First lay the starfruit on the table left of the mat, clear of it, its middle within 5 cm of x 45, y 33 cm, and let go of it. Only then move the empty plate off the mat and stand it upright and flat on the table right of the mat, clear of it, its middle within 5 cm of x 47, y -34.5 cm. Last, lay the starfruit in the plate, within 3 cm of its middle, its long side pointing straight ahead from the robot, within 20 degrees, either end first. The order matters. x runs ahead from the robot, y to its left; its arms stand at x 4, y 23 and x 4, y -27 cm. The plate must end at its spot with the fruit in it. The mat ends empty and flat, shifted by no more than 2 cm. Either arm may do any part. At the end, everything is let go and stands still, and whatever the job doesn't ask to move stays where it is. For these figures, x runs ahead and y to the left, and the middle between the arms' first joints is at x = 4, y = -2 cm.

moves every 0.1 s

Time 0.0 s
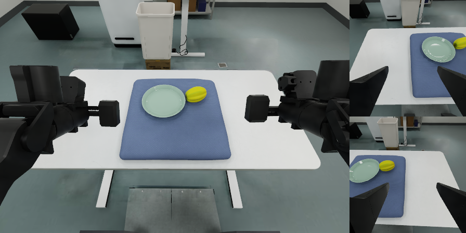C554 R565589327496561580600501504085 L444594326499566576600502499087

L502499503
L507498510500504501500
L514496520500508501500
L522495530500512502500
L531496539501515503500
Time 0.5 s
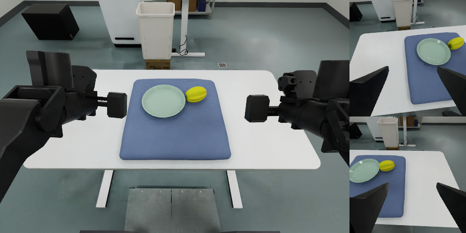C554 R565589327496561580600501504085 L450593335507566575599503488086

L539499546501517503500
L546502550501519503500
L553507552502521503500
L559514552502523504500
L565519550503523504500
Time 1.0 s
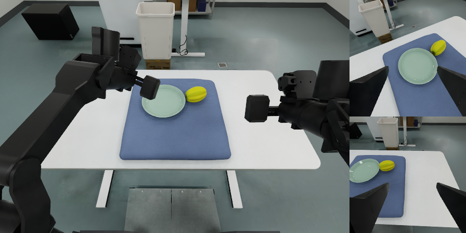C554 R565589327496561580600501504085 L476598361529565570588509454086

L568525546503523504500
L569531540503523503500
L567535532504522503500
L565537525504521502500
L558537518504518502500
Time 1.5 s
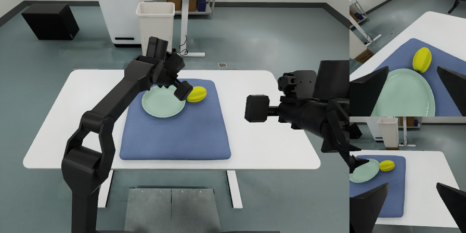C554 R565589327496561580600501504085 L510616377551564557564515425086

L551534512503516501500
L542529508503513501500
L531521504503510501500
L518512501502506500500
L506504501
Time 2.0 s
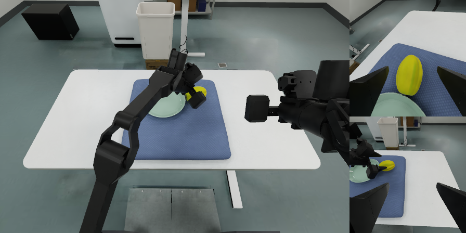C554 R565589327496561580600501504085 L526628380560563549550519415086

hold
hold
hold
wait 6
L503505499501499502500
L505511499502498505500
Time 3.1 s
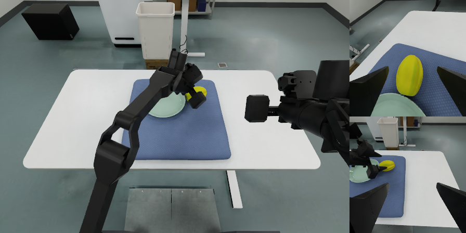C554 R565589327496561580600501504085 L526629380559563550550520416086

L505508499502498504500
L502507502502499503500
L500509504502499503500
L500510504502499503500
L500509504502499503500
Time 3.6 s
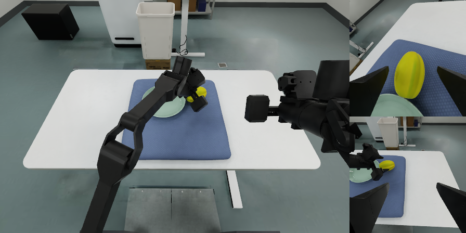C554 R565589327496561580600501504085 L527634381554565553550526418086

L501508504502499503500
L500507504502498503500
L500506503502499502500
L500506503501499502500
L500506503501499502500
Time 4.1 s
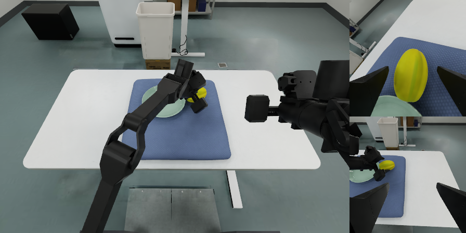C554 R565589327496561580600501504085 L527637383551566556550530419086

L500504503
L499504502501499502500
L500504502
L500504502501500502500
L500503502
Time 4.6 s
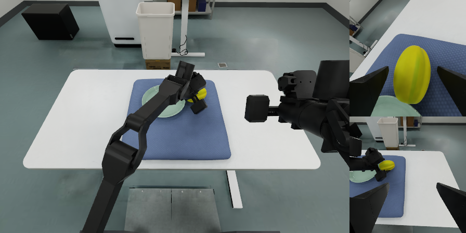C554 R565589327496561580600501504085 L527640383548566557550533420086

L500502502501500501500
L501503502501499501500
L500504502501499502500
L500504502
L500503502501500501500
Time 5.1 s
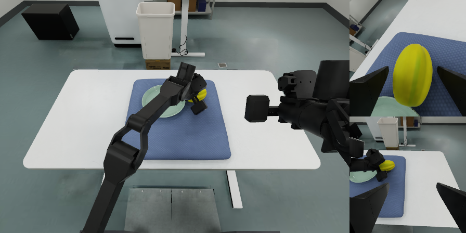C554 R565589327496561580600501504085 L527642384546567559550535421086

L500504502501499502500
L500504502
L500503502
L501501501
hold
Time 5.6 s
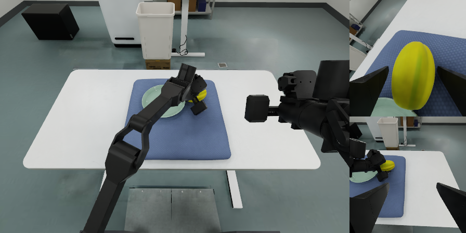C554 R565589327496561580600501504085 L527643385544567560550537422086

hold
hold
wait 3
L500499499501500500494
L499500500501500500494
L500500500500500500488
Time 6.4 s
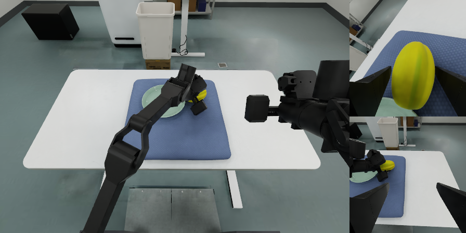C554 R565589327496561580600501504085 L527643385544567560550537422076

L500499500500500500488
L500500500500500500488
L500502500500500500488
L500500500500500500494
L500500500500500500488
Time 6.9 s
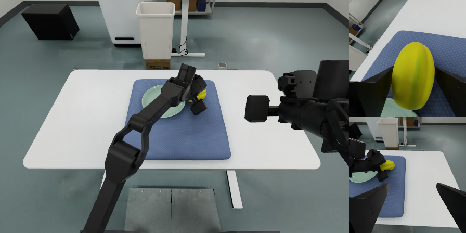C554 R565589327496561580600501504085 L527643385544567560550537422065

L500499500501500500488
L501501499500500500494
L500501500500500500488
L499500501500500500494
L500500500500500500494
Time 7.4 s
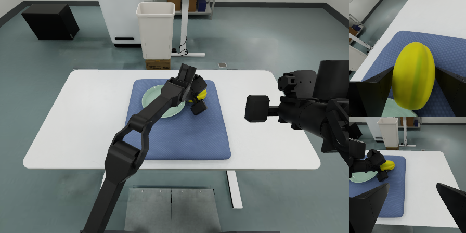C554 R565589327496561580600501504085 L527643385545566560550537422063

L499493498500500500494
L498488496501500500504
L497486496
L498486496
L498485496
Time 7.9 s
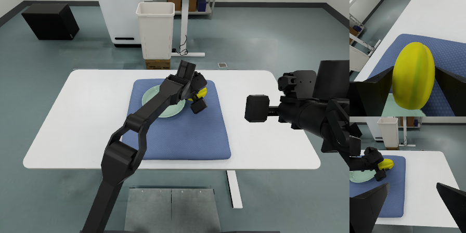C554 R565589327496561580600501504085 L526637383545566560550537422063

L498485495501500499500
L498485495
L497486495
L497485496
L497486496501500500500
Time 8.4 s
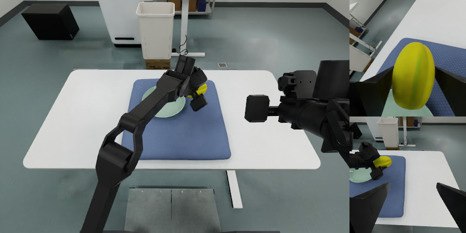C554 R565589327496561580600501504085 L525630381545565561550538422063

L498485496
L498485495
L498485495501500499500
L497485496
L498486495
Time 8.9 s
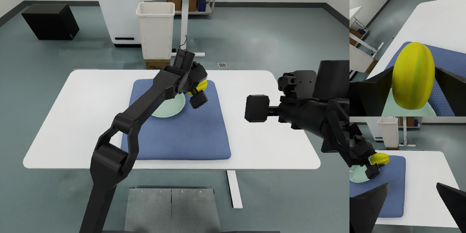C554 R565589327496561580600501504085 L524623379545564562551539423063

L498485495501501500500
L498485496
L497486496501500499500
L498490498
L500497499
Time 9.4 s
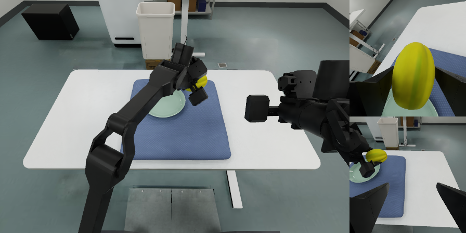C554 R565589327496561580600501504085 L523617378546563563551540423063

hold
hold
hold
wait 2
L498500500
L493502500498497500500
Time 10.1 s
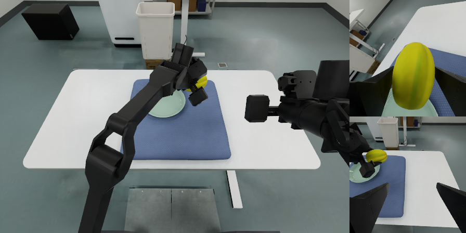C554 R565589327496561580600501504085 L522618378546563563551539423063

L486505500494493499500
L478506499491488497500
L471509498489485497500
L466512497487482497500
L461514495485479496500
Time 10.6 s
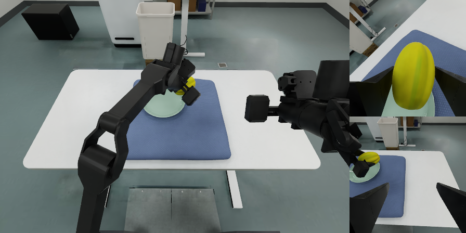C554 R565589327496561580600501504085 L509622377534572560570523433063

L455515491484476495500
L451515489484473495500
L448515485483470496500
L446515481483468496500
L444513477484466497500
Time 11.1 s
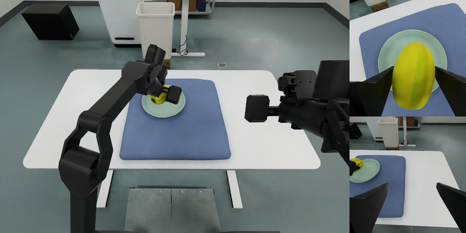C554 R565589327496561580600501504085 L483628369510586549596504473063

L444513473485465497500
L444511470486464498500
L445509467487464499500
L447507464489464500500
L449504462490464501500
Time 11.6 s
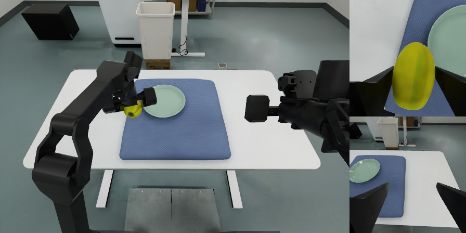C554 R565589327496561580600501504085 L456632352486595528594504534063

L452503461491465503500
L456501460492466504500
L460499460493468504500
L464497461494471505500
L468497464495474505500
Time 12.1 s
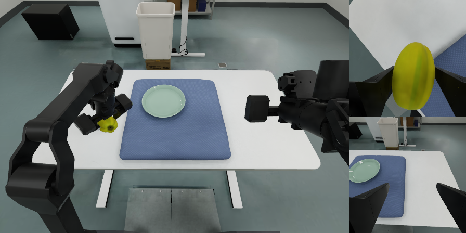C554 R565589327496561580600501504085 L436631333469595503561517578063

L473496467496476506500
L477496470497479506500
L481496474497483505500
L485497479498486504500
L490497485498490503500
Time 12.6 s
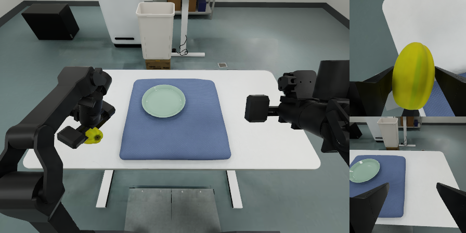C554 R565589327496561580600501504085 L426629320462592488532526591063

L494498491499494502500
L498499497
hold
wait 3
L499505504
L498509507
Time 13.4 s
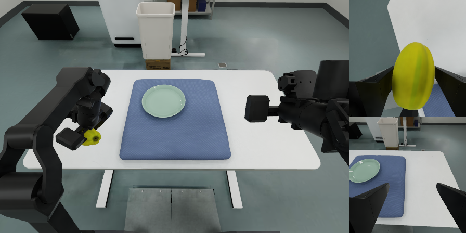C554 R565589327496561580600501504085 L425629319461591486529526592063

L498512509
L499513508499500500500
L498513508
L498512508499501500500
L498511509
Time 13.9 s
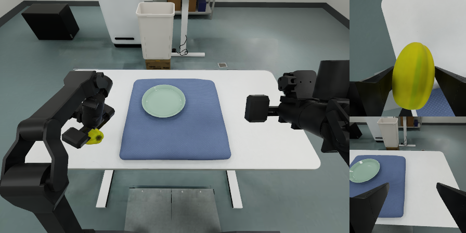C554 R565589327496561580600501504085 L424635323461591485529527592063

L499511509499500500500
L499512508
L498512508
L498512509499500499500
L498512509
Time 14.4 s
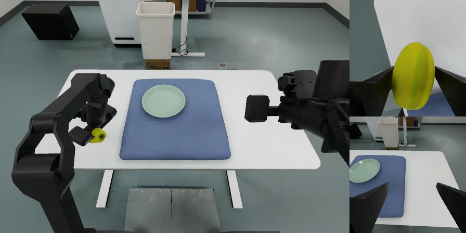C554 R565589327496561580600501504085 L423641328461591484529529591063

L498512508
L499511507
L500508505
L499506505
L499506506499500500500
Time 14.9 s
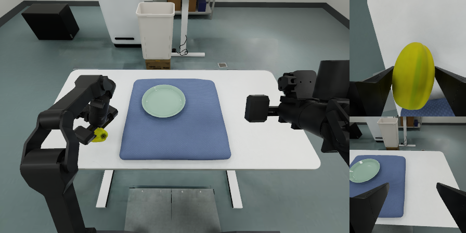C554 R565589327496561580600501504085 L422646331462591484529529591063

L499508505
L499507504
L499506504
L500505504
L500506503
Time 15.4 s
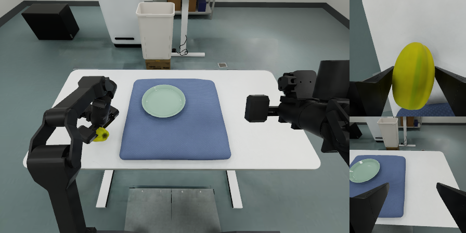C554 R565589327496561580600501504085 L422649333462591483529530591063

L499505503
L500504503
L500504503
L499503503
L499504503
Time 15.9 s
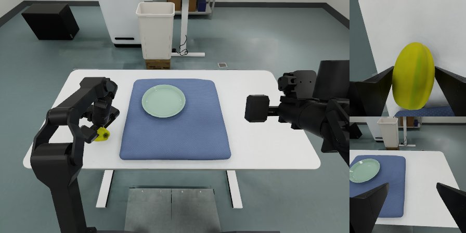C554 R565589327496561580600501504085 L422651334462591483529530591063

L500504502
L500504502499500500500
L500504502
L499503503
L500503503
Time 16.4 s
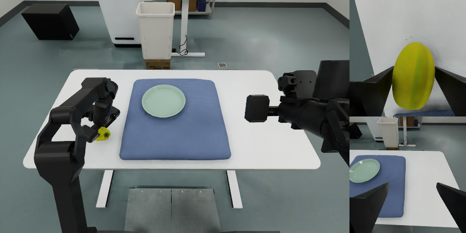C554 R565589327496561580600501504085 L421653336462591482529530591063

L499503502
L500503501
hold
hold
hold
hold
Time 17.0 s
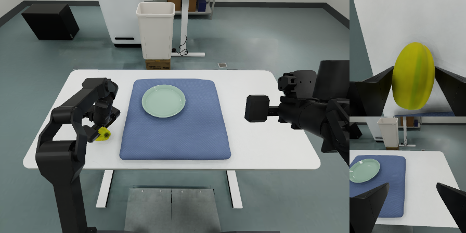C554 R565589327496561580600501504085 L421654336462591482529530591063

L500499500499500500523
L500499500499500500523
L501493502501500500514
L502489502502500500500
L503485504503500500500
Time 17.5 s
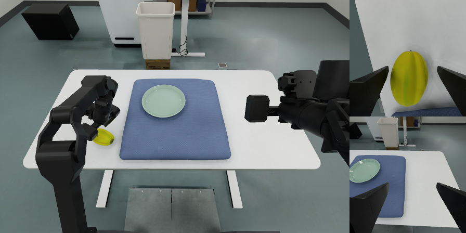C554 R565589327496561580600501504085 L422651337461591483529529591086

L503485504503500500500
L503485504503500501500
L502488503
L502489503502500500500
L503488503
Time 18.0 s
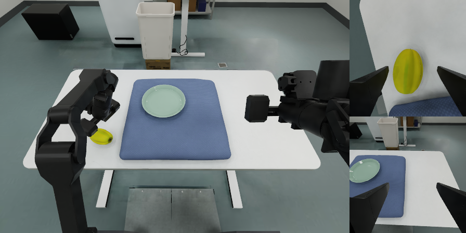C554 R565589327496561580600501504085 L423644339461591487529525592086

L503486503503500500500
L503485503
L503486503502500500500
L502488504503500501500
L501494502
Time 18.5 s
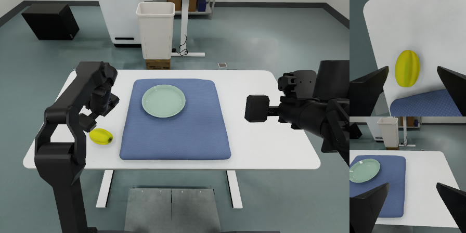C554 R565589327496561580600501504085 L424638340460591491529522593086

L501498501
hold
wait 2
L496492500502499499500
L486469501510496500500
L474441499519493501500
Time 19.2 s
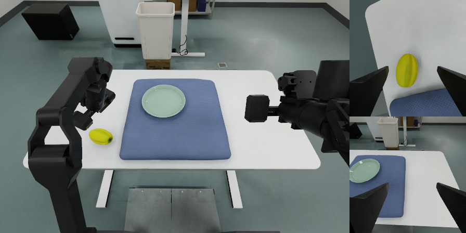C554 R565589327496561580600501504085 L421630341460592498526514596086

L464416493528490502500
L460403481531489503500
L461399470532488504500
L467407462530489505500
L478427463524491505500
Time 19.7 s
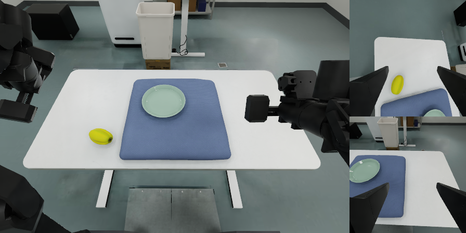C554 R565589327496561580600501504085 L402584329451580535508465593086

L488455474515495503500
L496482489506498501500
L499497499
hold
hold
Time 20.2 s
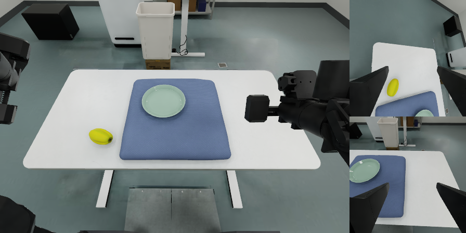C554 R565589327496560580600502504085 L400576325448575540506456590086

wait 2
R499501502500500501500
R495503506499501504500
R489507512497502508500
R482511517496502512500
R477514522494503516500
R472518525492504518500
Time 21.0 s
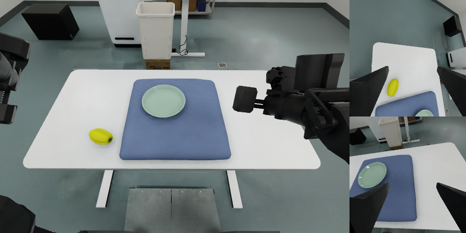C554 R557594335488564575598520499085 L400576325448575540506456590086

R467522527491505520500
R464526528490506521500
R461529527488507522500
R458532525486508521500
R456535523485508521500
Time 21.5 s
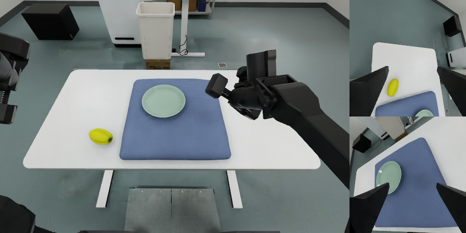C554 R537609347472572564584551479085 L400576325448575540506456590086

R455536520485508520500
R457537516484508518500
R460536512485508516500
R463534508486508514500
R467530506487507511500
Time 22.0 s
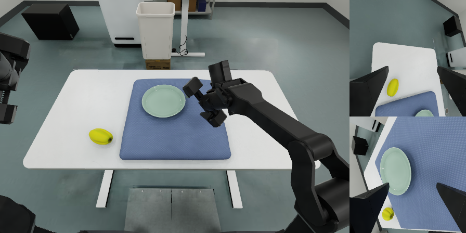C554 R517627353460577550562563453085 L400576325448575540506456590086

R473525504489506509500
R480519502492504506500
R489512501495503504500
R496504501
hold
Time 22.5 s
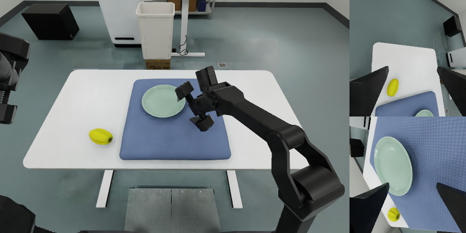C554 R510634354456578544555562444085 L400576325448575540506456590086

hold
hold
hold
R498505502500500500460
R495509505500500500460
R494511506500500500460
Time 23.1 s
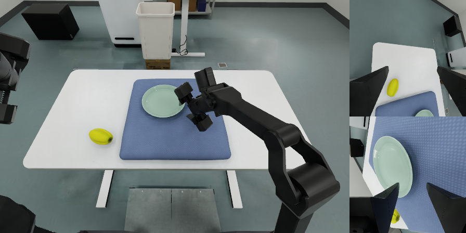C554 R509636355456578544555562444038 L400576325448575540506456590086

R495510506500500500474
R495508506501500500495
R496508505
R496506504
R497506503
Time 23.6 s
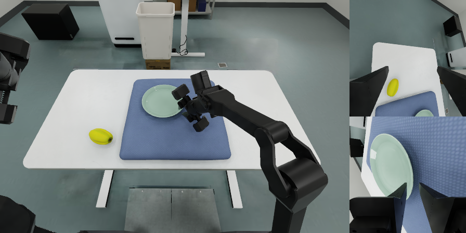C554 R506640357456578544555562444021 L400576325448575540506456590086

R497506503
R497505503
R497505503
R498504503
R498504503
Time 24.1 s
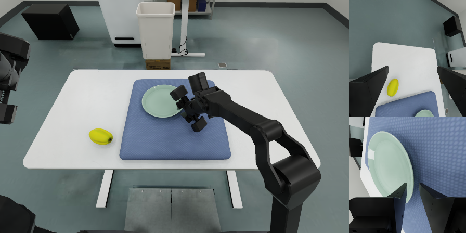C554 R505643359456578544555562444021 L400576325448575540506456590086

R498503502
R498503502
R498504502
R498504502
R498504502
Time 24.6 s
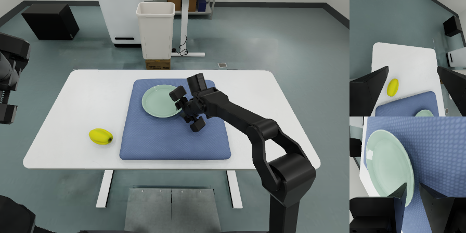C554 R504645360456578544555562444021 L400576325448575540506456590086

R497504502
R498504503
R498503503
R498503502
R499502501
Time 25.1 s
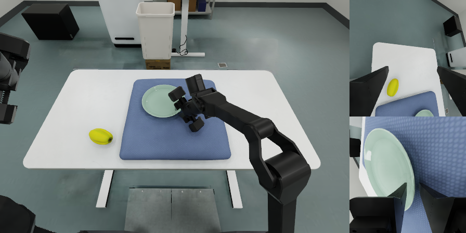C554 R503646361456578544555562444021 L400576325448575540506456590086

hold
hold
hold
R500501500500500500479
R500501500500500500479
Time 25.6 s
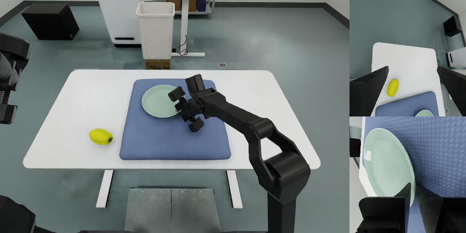C554 R503646361456578545555563444007 L400576325448575540506456590086

R500499500500500500493
R500501500499500500495
R500501500500500500495
R501500500500500500495
R501495500503500503495
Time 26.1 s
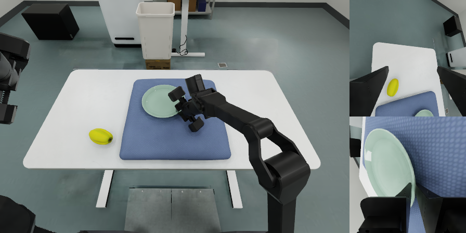C554 R503646361456578545554563444006 L400576325448575540506456590086

R499487500507499506495
R500483500508499508495
R499482500508500508496
R499483500508500509497
R499483501509500509497
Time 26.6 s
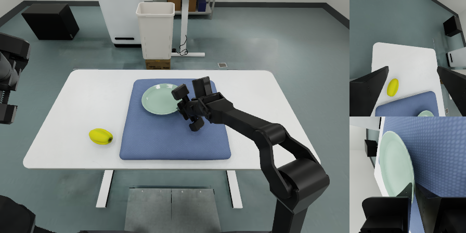C554 R503639361446565554545576453004 L400576325448575540506456590086

R499489500506500505497
R500495500
hold
R500498501
hold
R500498500
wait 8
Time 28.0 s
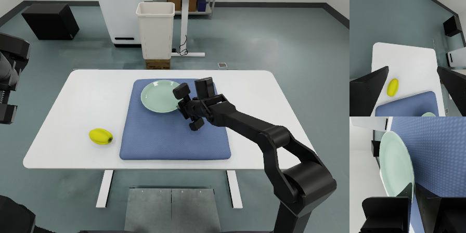C554 R503637361445561556543579456004 L400576325448575540506456590086

hold
R505500500
R518499500500505500497
R539498498499511500497
R557498494499516500497
R570498489499520500497
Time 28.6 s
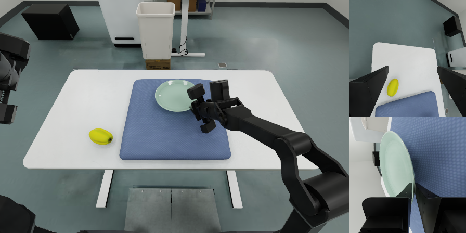C554 R520636359455562564535579449004 L400576325448575540506456590086

R579500482500524500497
R584504473500526500497
R584508465499527500497
R580509459500527500497
R572512454500526500497
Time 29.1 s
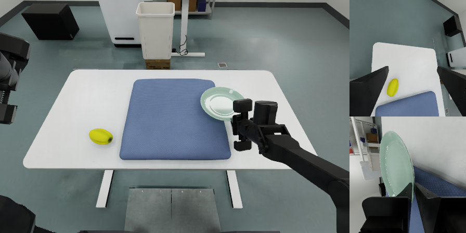C554 R561638344488562577509578439004 L400576325448575540506456590086

R563514452500525500497
R552514455501522500497
R541514461501518500497
R529512469501514500497
R516507481500508500497
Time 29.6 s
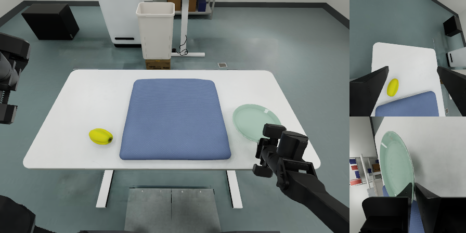C554 R583644325513561578489579440004 L400576325448575540506456590086

R506503492500503500497
R502500499
hold
hold
hold
R500505500
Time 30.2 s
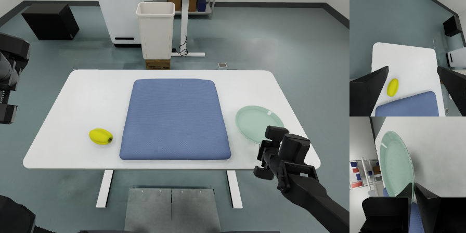C554 R584645323514561578488579440004 L400576325448575540506456590086

R500510500
R500512500
R500511501501500500497
R500509501
R500508500
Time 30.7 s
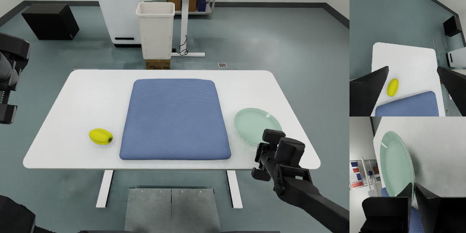C554 R584650324514560578488580441004 L400576325448575540506456590086

R500507499
R500507500
R499506500501500499497
R499507500
R500506500
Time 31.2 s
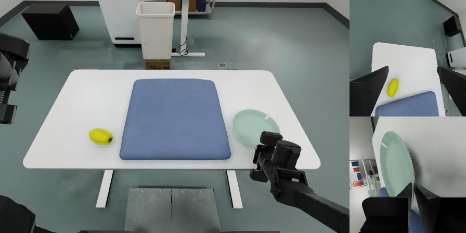C554 R583653324514559579489580442004 L400576325448575540506456590086

R500505500
R500505500
R500505500
R501506499
R500505500
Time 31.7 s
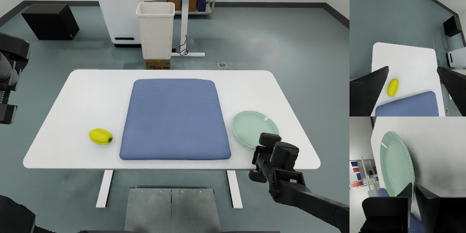C554 R584655324514559579489580442004 L400576325448575540506456590086

R500505500
R500505500
R501505500
R501505499501500499497
R500504499
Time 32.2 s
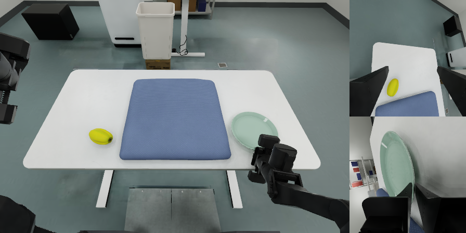C554 R584657324515559580489581442004 L400576325448575540506456590086

R499502500
hold
hold
hold
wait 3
R500495498500500500540
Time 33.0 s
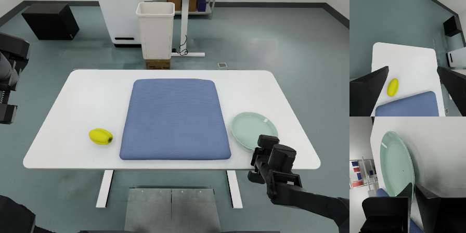C554 R583657324515558580490581442008 L400576325448575540506456590086

R499489495500500500540
R499486494500500500540
R499487494499500501540
R499487494500500500536
R499491496500500500524
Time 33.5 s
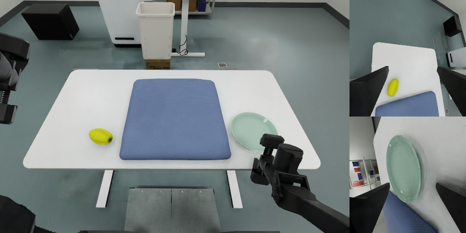C554 R583651321515559580490581442085 L400576325448575540506456590086

R499492496
R499489495
R499486494
R498486494
R498486493
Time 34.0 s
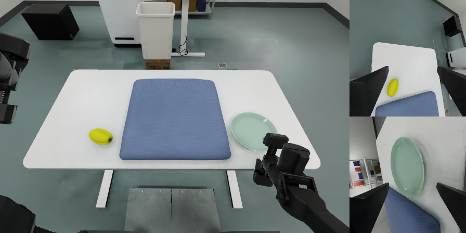C554 R582645318515559580490581442086 L400576325448575540506456590086

R499492496
R500497499
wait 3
R499500501
R496497505499497498500
R492493512499493496500
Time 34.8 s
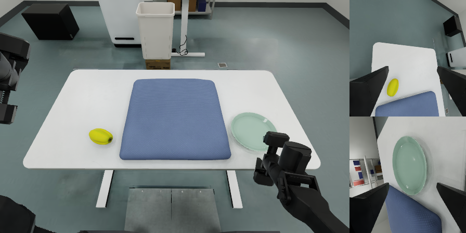C554 R581643319514559580492581442086 L400576325448575540506456590086

R486489519499489493500
R481486525499486491500
R475484529499483490500
R468482534499480488500
R462482537499478486500
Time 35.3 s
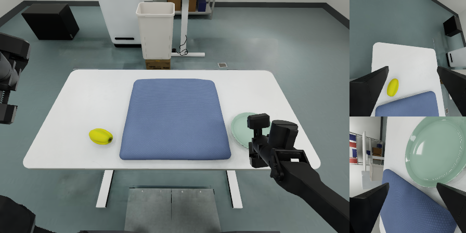C554 R569636333501559581523578442086 L400576325448575540506456590086

R455482539500476485500
R448482539501474484500
R440483538502472483500
R433485537503471482500
R426488533504470481500
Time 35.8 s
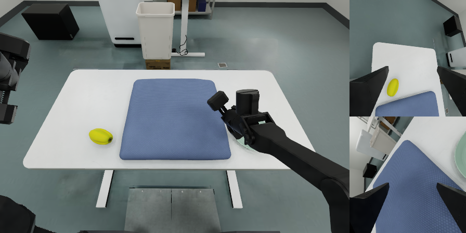C554 R540629352480560578567566467086 L400576325448575540506456590086

R420490528505469481500
R416493523506468482500
R412497516507468482500
R409499508509468482500
R408502501510468483500
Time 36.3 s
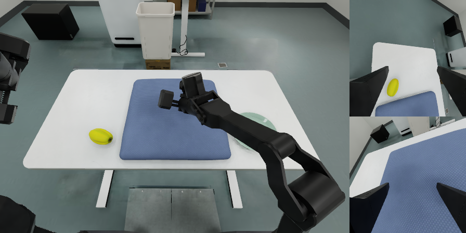C554 R496628360458561567589541519086 L400576325448575540506456590086

R409504494511469485500
R411507486511470486500
R415509479511472487500
R420510474511473488500
R427511470512474489500
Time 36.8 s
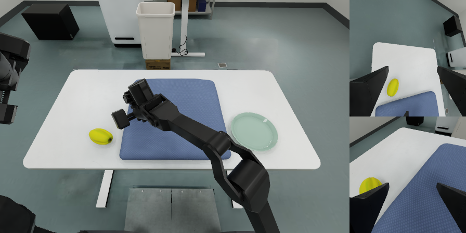C554 R453633351441561552573513567086 L400576325448575540506456590086

R435512468511476490500
R443511468510479492500
R450510468509481493500
R460510471508484495500
R469509476506488496500
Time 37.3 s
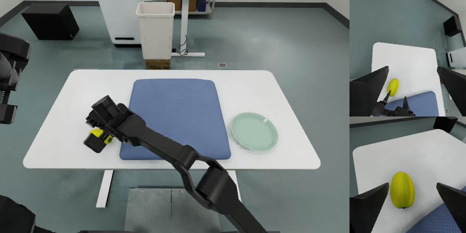C554 R428639335432562540546493588086 L400576325448575540506456590086

R478506482505491497500
R488503489503495498500
R496500496
hold
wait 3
R499506501
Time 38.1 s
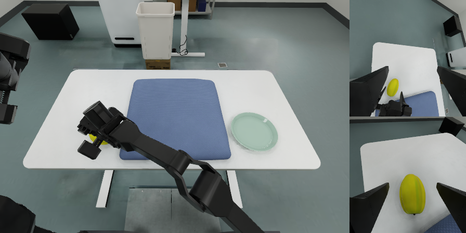C554 R424641331431562538540489591086 L400576325448575540506456590086

R499511503501499499500
R499513503
R499513503501499499500
R499509502501499499500
R499511502
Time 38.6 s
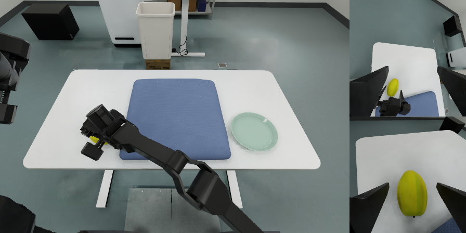C554 R424646333432563538539487591086 L400576325448575540506456590086

R499509502
R499507501501499499500
R500506501
R500506501
R499506501
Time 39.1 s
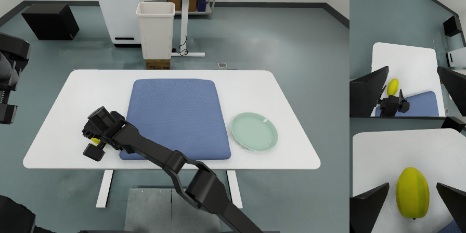C554 R423650333432563538538486591086 L400576325448575540506456590086

R499506501501499499500
R500506501
R500504501
R499505501
R500506501
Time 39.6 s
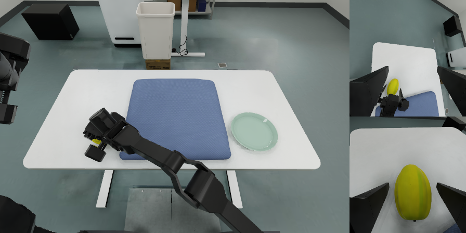C554 R423652334432563538537485592086 L400576325448575540506456590086

R500504501
R499504501501499499500
R499505501
R500506501
R500505501
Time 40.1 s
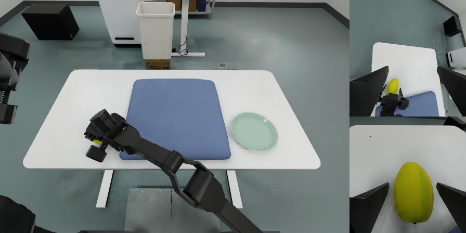C554 R423655334433563538536484592086 L400576325448575540506456590086

R500504501
hold
hold
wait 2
R500500500501500500494
R500500501501500500494
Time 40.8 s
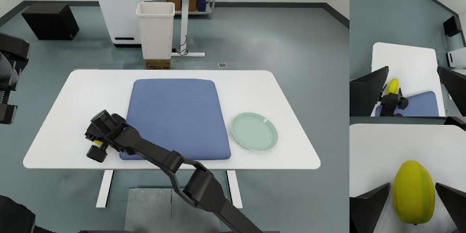C554 R423655334432563538536484592079 L400576325448575540506456590086

R500500500500500500488
R500500500500500500488
R500501500500500500488
R500500500500500500488
R500500499500500499494
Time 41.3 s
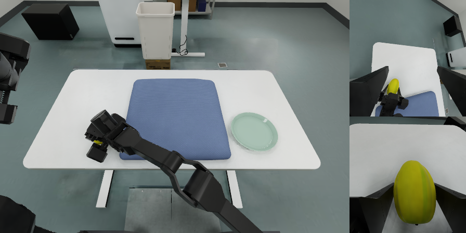C554 R423655334433563538536484592062 L400576325448575540506456590086

R500500499500500500488
R500499501500500500488
R500501500500500500494
R500499500500500500488
R500501500500500500494
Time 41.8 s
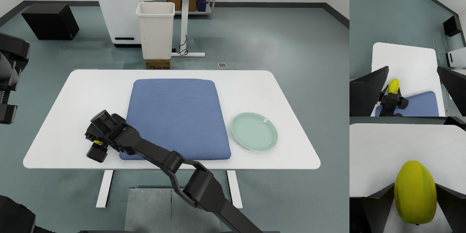C554 R423655334433563538536484592060 L400576325448575540506456590086

R500499500500500500494
R500494500501500501494
R500487500501500502504
R500484500502500502500
R501485500502500502500
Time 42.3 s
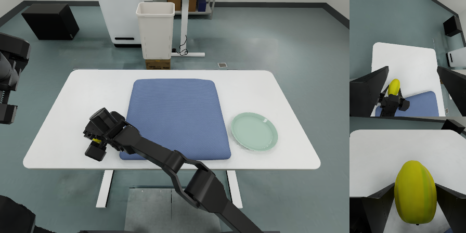C554 R423651334431561539536483592060 L400576325448575540506456590086

R500485500501500502500
R500489499501500502500
R500488499
R501487499501500502500
R500485500502500502500
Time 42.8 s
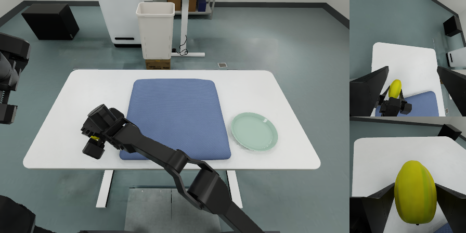C554 R423644334429558540537482591060 L400576325448575540506456590086

R500485500502500502500
R500485500502500502500
R500488499
R500494499
R500498500
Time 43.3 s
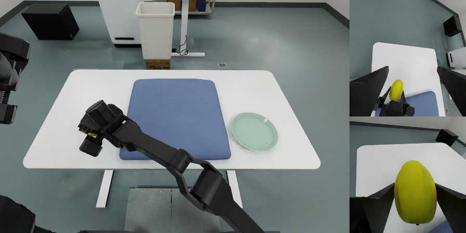C554 R423639335428556541538481591060 L400576325448575540506456590086

hold
hold
R504500504500501501500
R516499515500503501500
R532498529499507500500
R550496542499511499500
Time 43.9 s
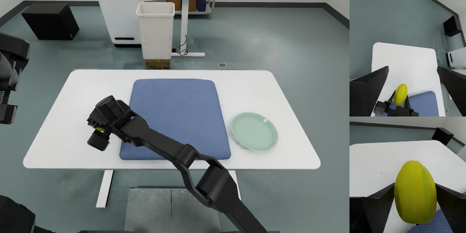C554 R432638342431556546543481588060 L400576325448575540506456590086

R566494549499514499500
R582496553499517499500
R597496552499520499500
R611497547498522499500
R620497539498523499500
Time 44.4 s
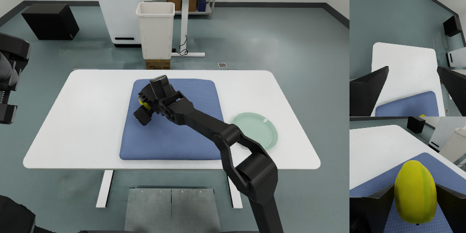C554 R478635368450558564570482570060 L400576325448575540506456590086

R627499528498523499500
R629502514498524499500
R627504500498524500500
R621507487498524500500
R613508475498523500500
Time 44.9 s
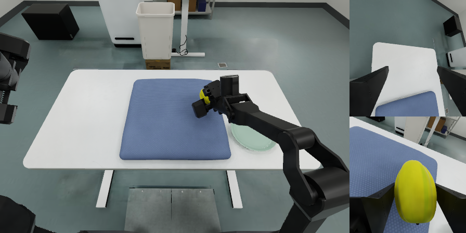C554 R542636370481561577592483536060 L400576325448575540506456590086

R602510467498522500500
R589511462498521500500
R576511460498519500500
R561511461498516500500
R547509466499513500500
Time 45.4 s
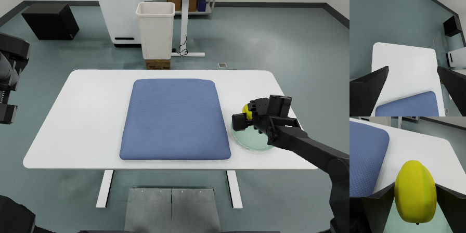C554 R582640352507563577599484504060 L400576325448575540506456590086

R532507474499509500500
R518504485500505500500
R506501494
hold
hold
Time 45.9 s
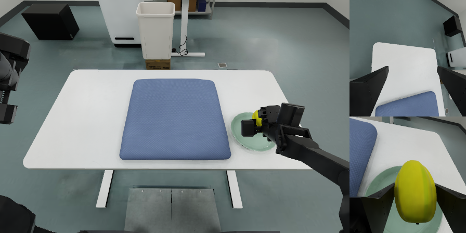C554 R588642346512563576599484498060 L400576325448575540506456590086

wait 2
R500505500
R500509501
R499512500
R500510500
R500510500
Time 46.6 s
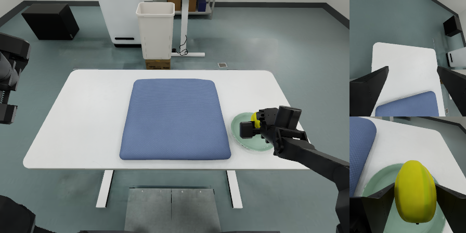C554 R588645346512563577599484498060 L400576325448575540506456590086

R500509500
R500507499
R499506500
R499507500
R500507500
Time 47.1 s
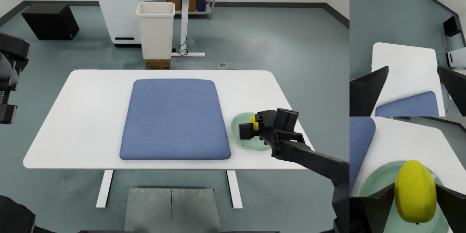C554 R588649346512563577599484498060 L400576325448575540506456590086

R500506500
R500505500
R500506499
R500506499
R500506499
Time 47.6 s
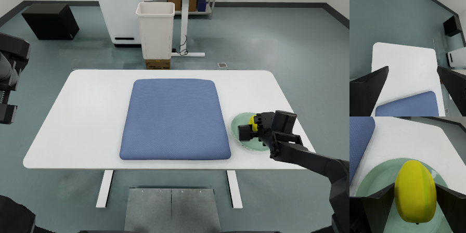C554 R588651346512563577599484498060 L400576325448575540506456590086

R499506500
R500506500
R500506500
R500506500
R500505500
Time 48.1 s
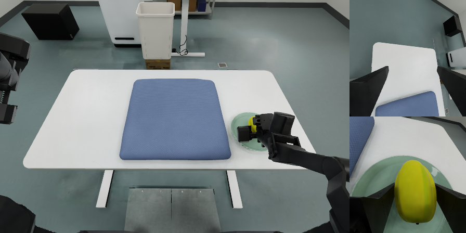C554 R588653346512563577599484498060 L400576325448575540506456590086

R500503499
hold
hold
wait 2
R499500500499500500527
R500498500500500500527
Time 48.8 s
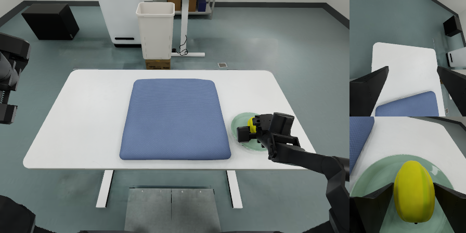C554 R588654346512564576599484498078 L400576325448575540506456590086

R499493499500500500518
R497488497
R498485497
R498485497
R498486497
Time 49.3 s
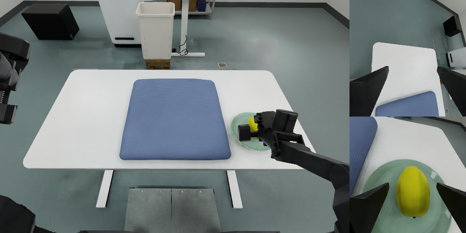C554 R587648345512564576599484498086 L400576325448575540506456590086

R498488497
R498488497
R498486497
R498486497
R498486497
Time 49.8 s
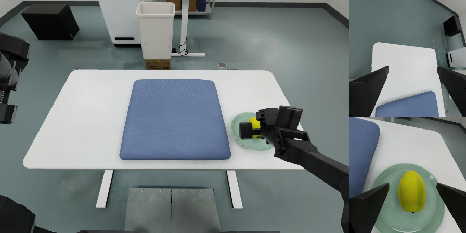C554 R586641344512564576599484498086 L400576325448575540506456590086

R497485497
R497487497
R499493498
R500497499
hold
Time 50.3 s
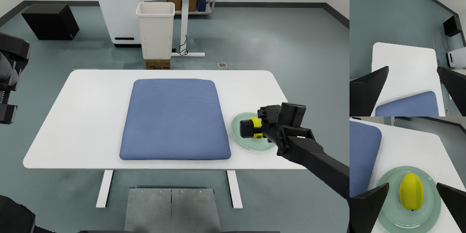C554 R585637343512564576599484498086 L400576325448575540506456590086

hold
hold
hold
hold
hold
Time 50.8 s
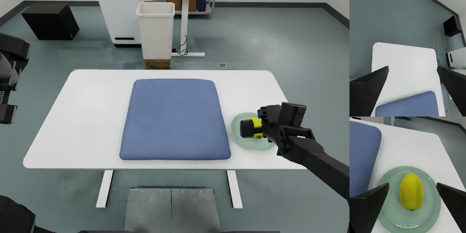C554 R585637343512564576599484498086 L400576325448575540506456590086

hold
hold
hold
hold
hold
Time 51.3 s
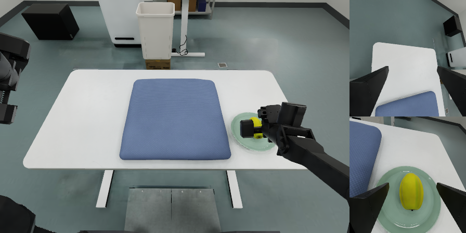C554 R585637343512564576599484498086 L400576325448575540506456590086

done
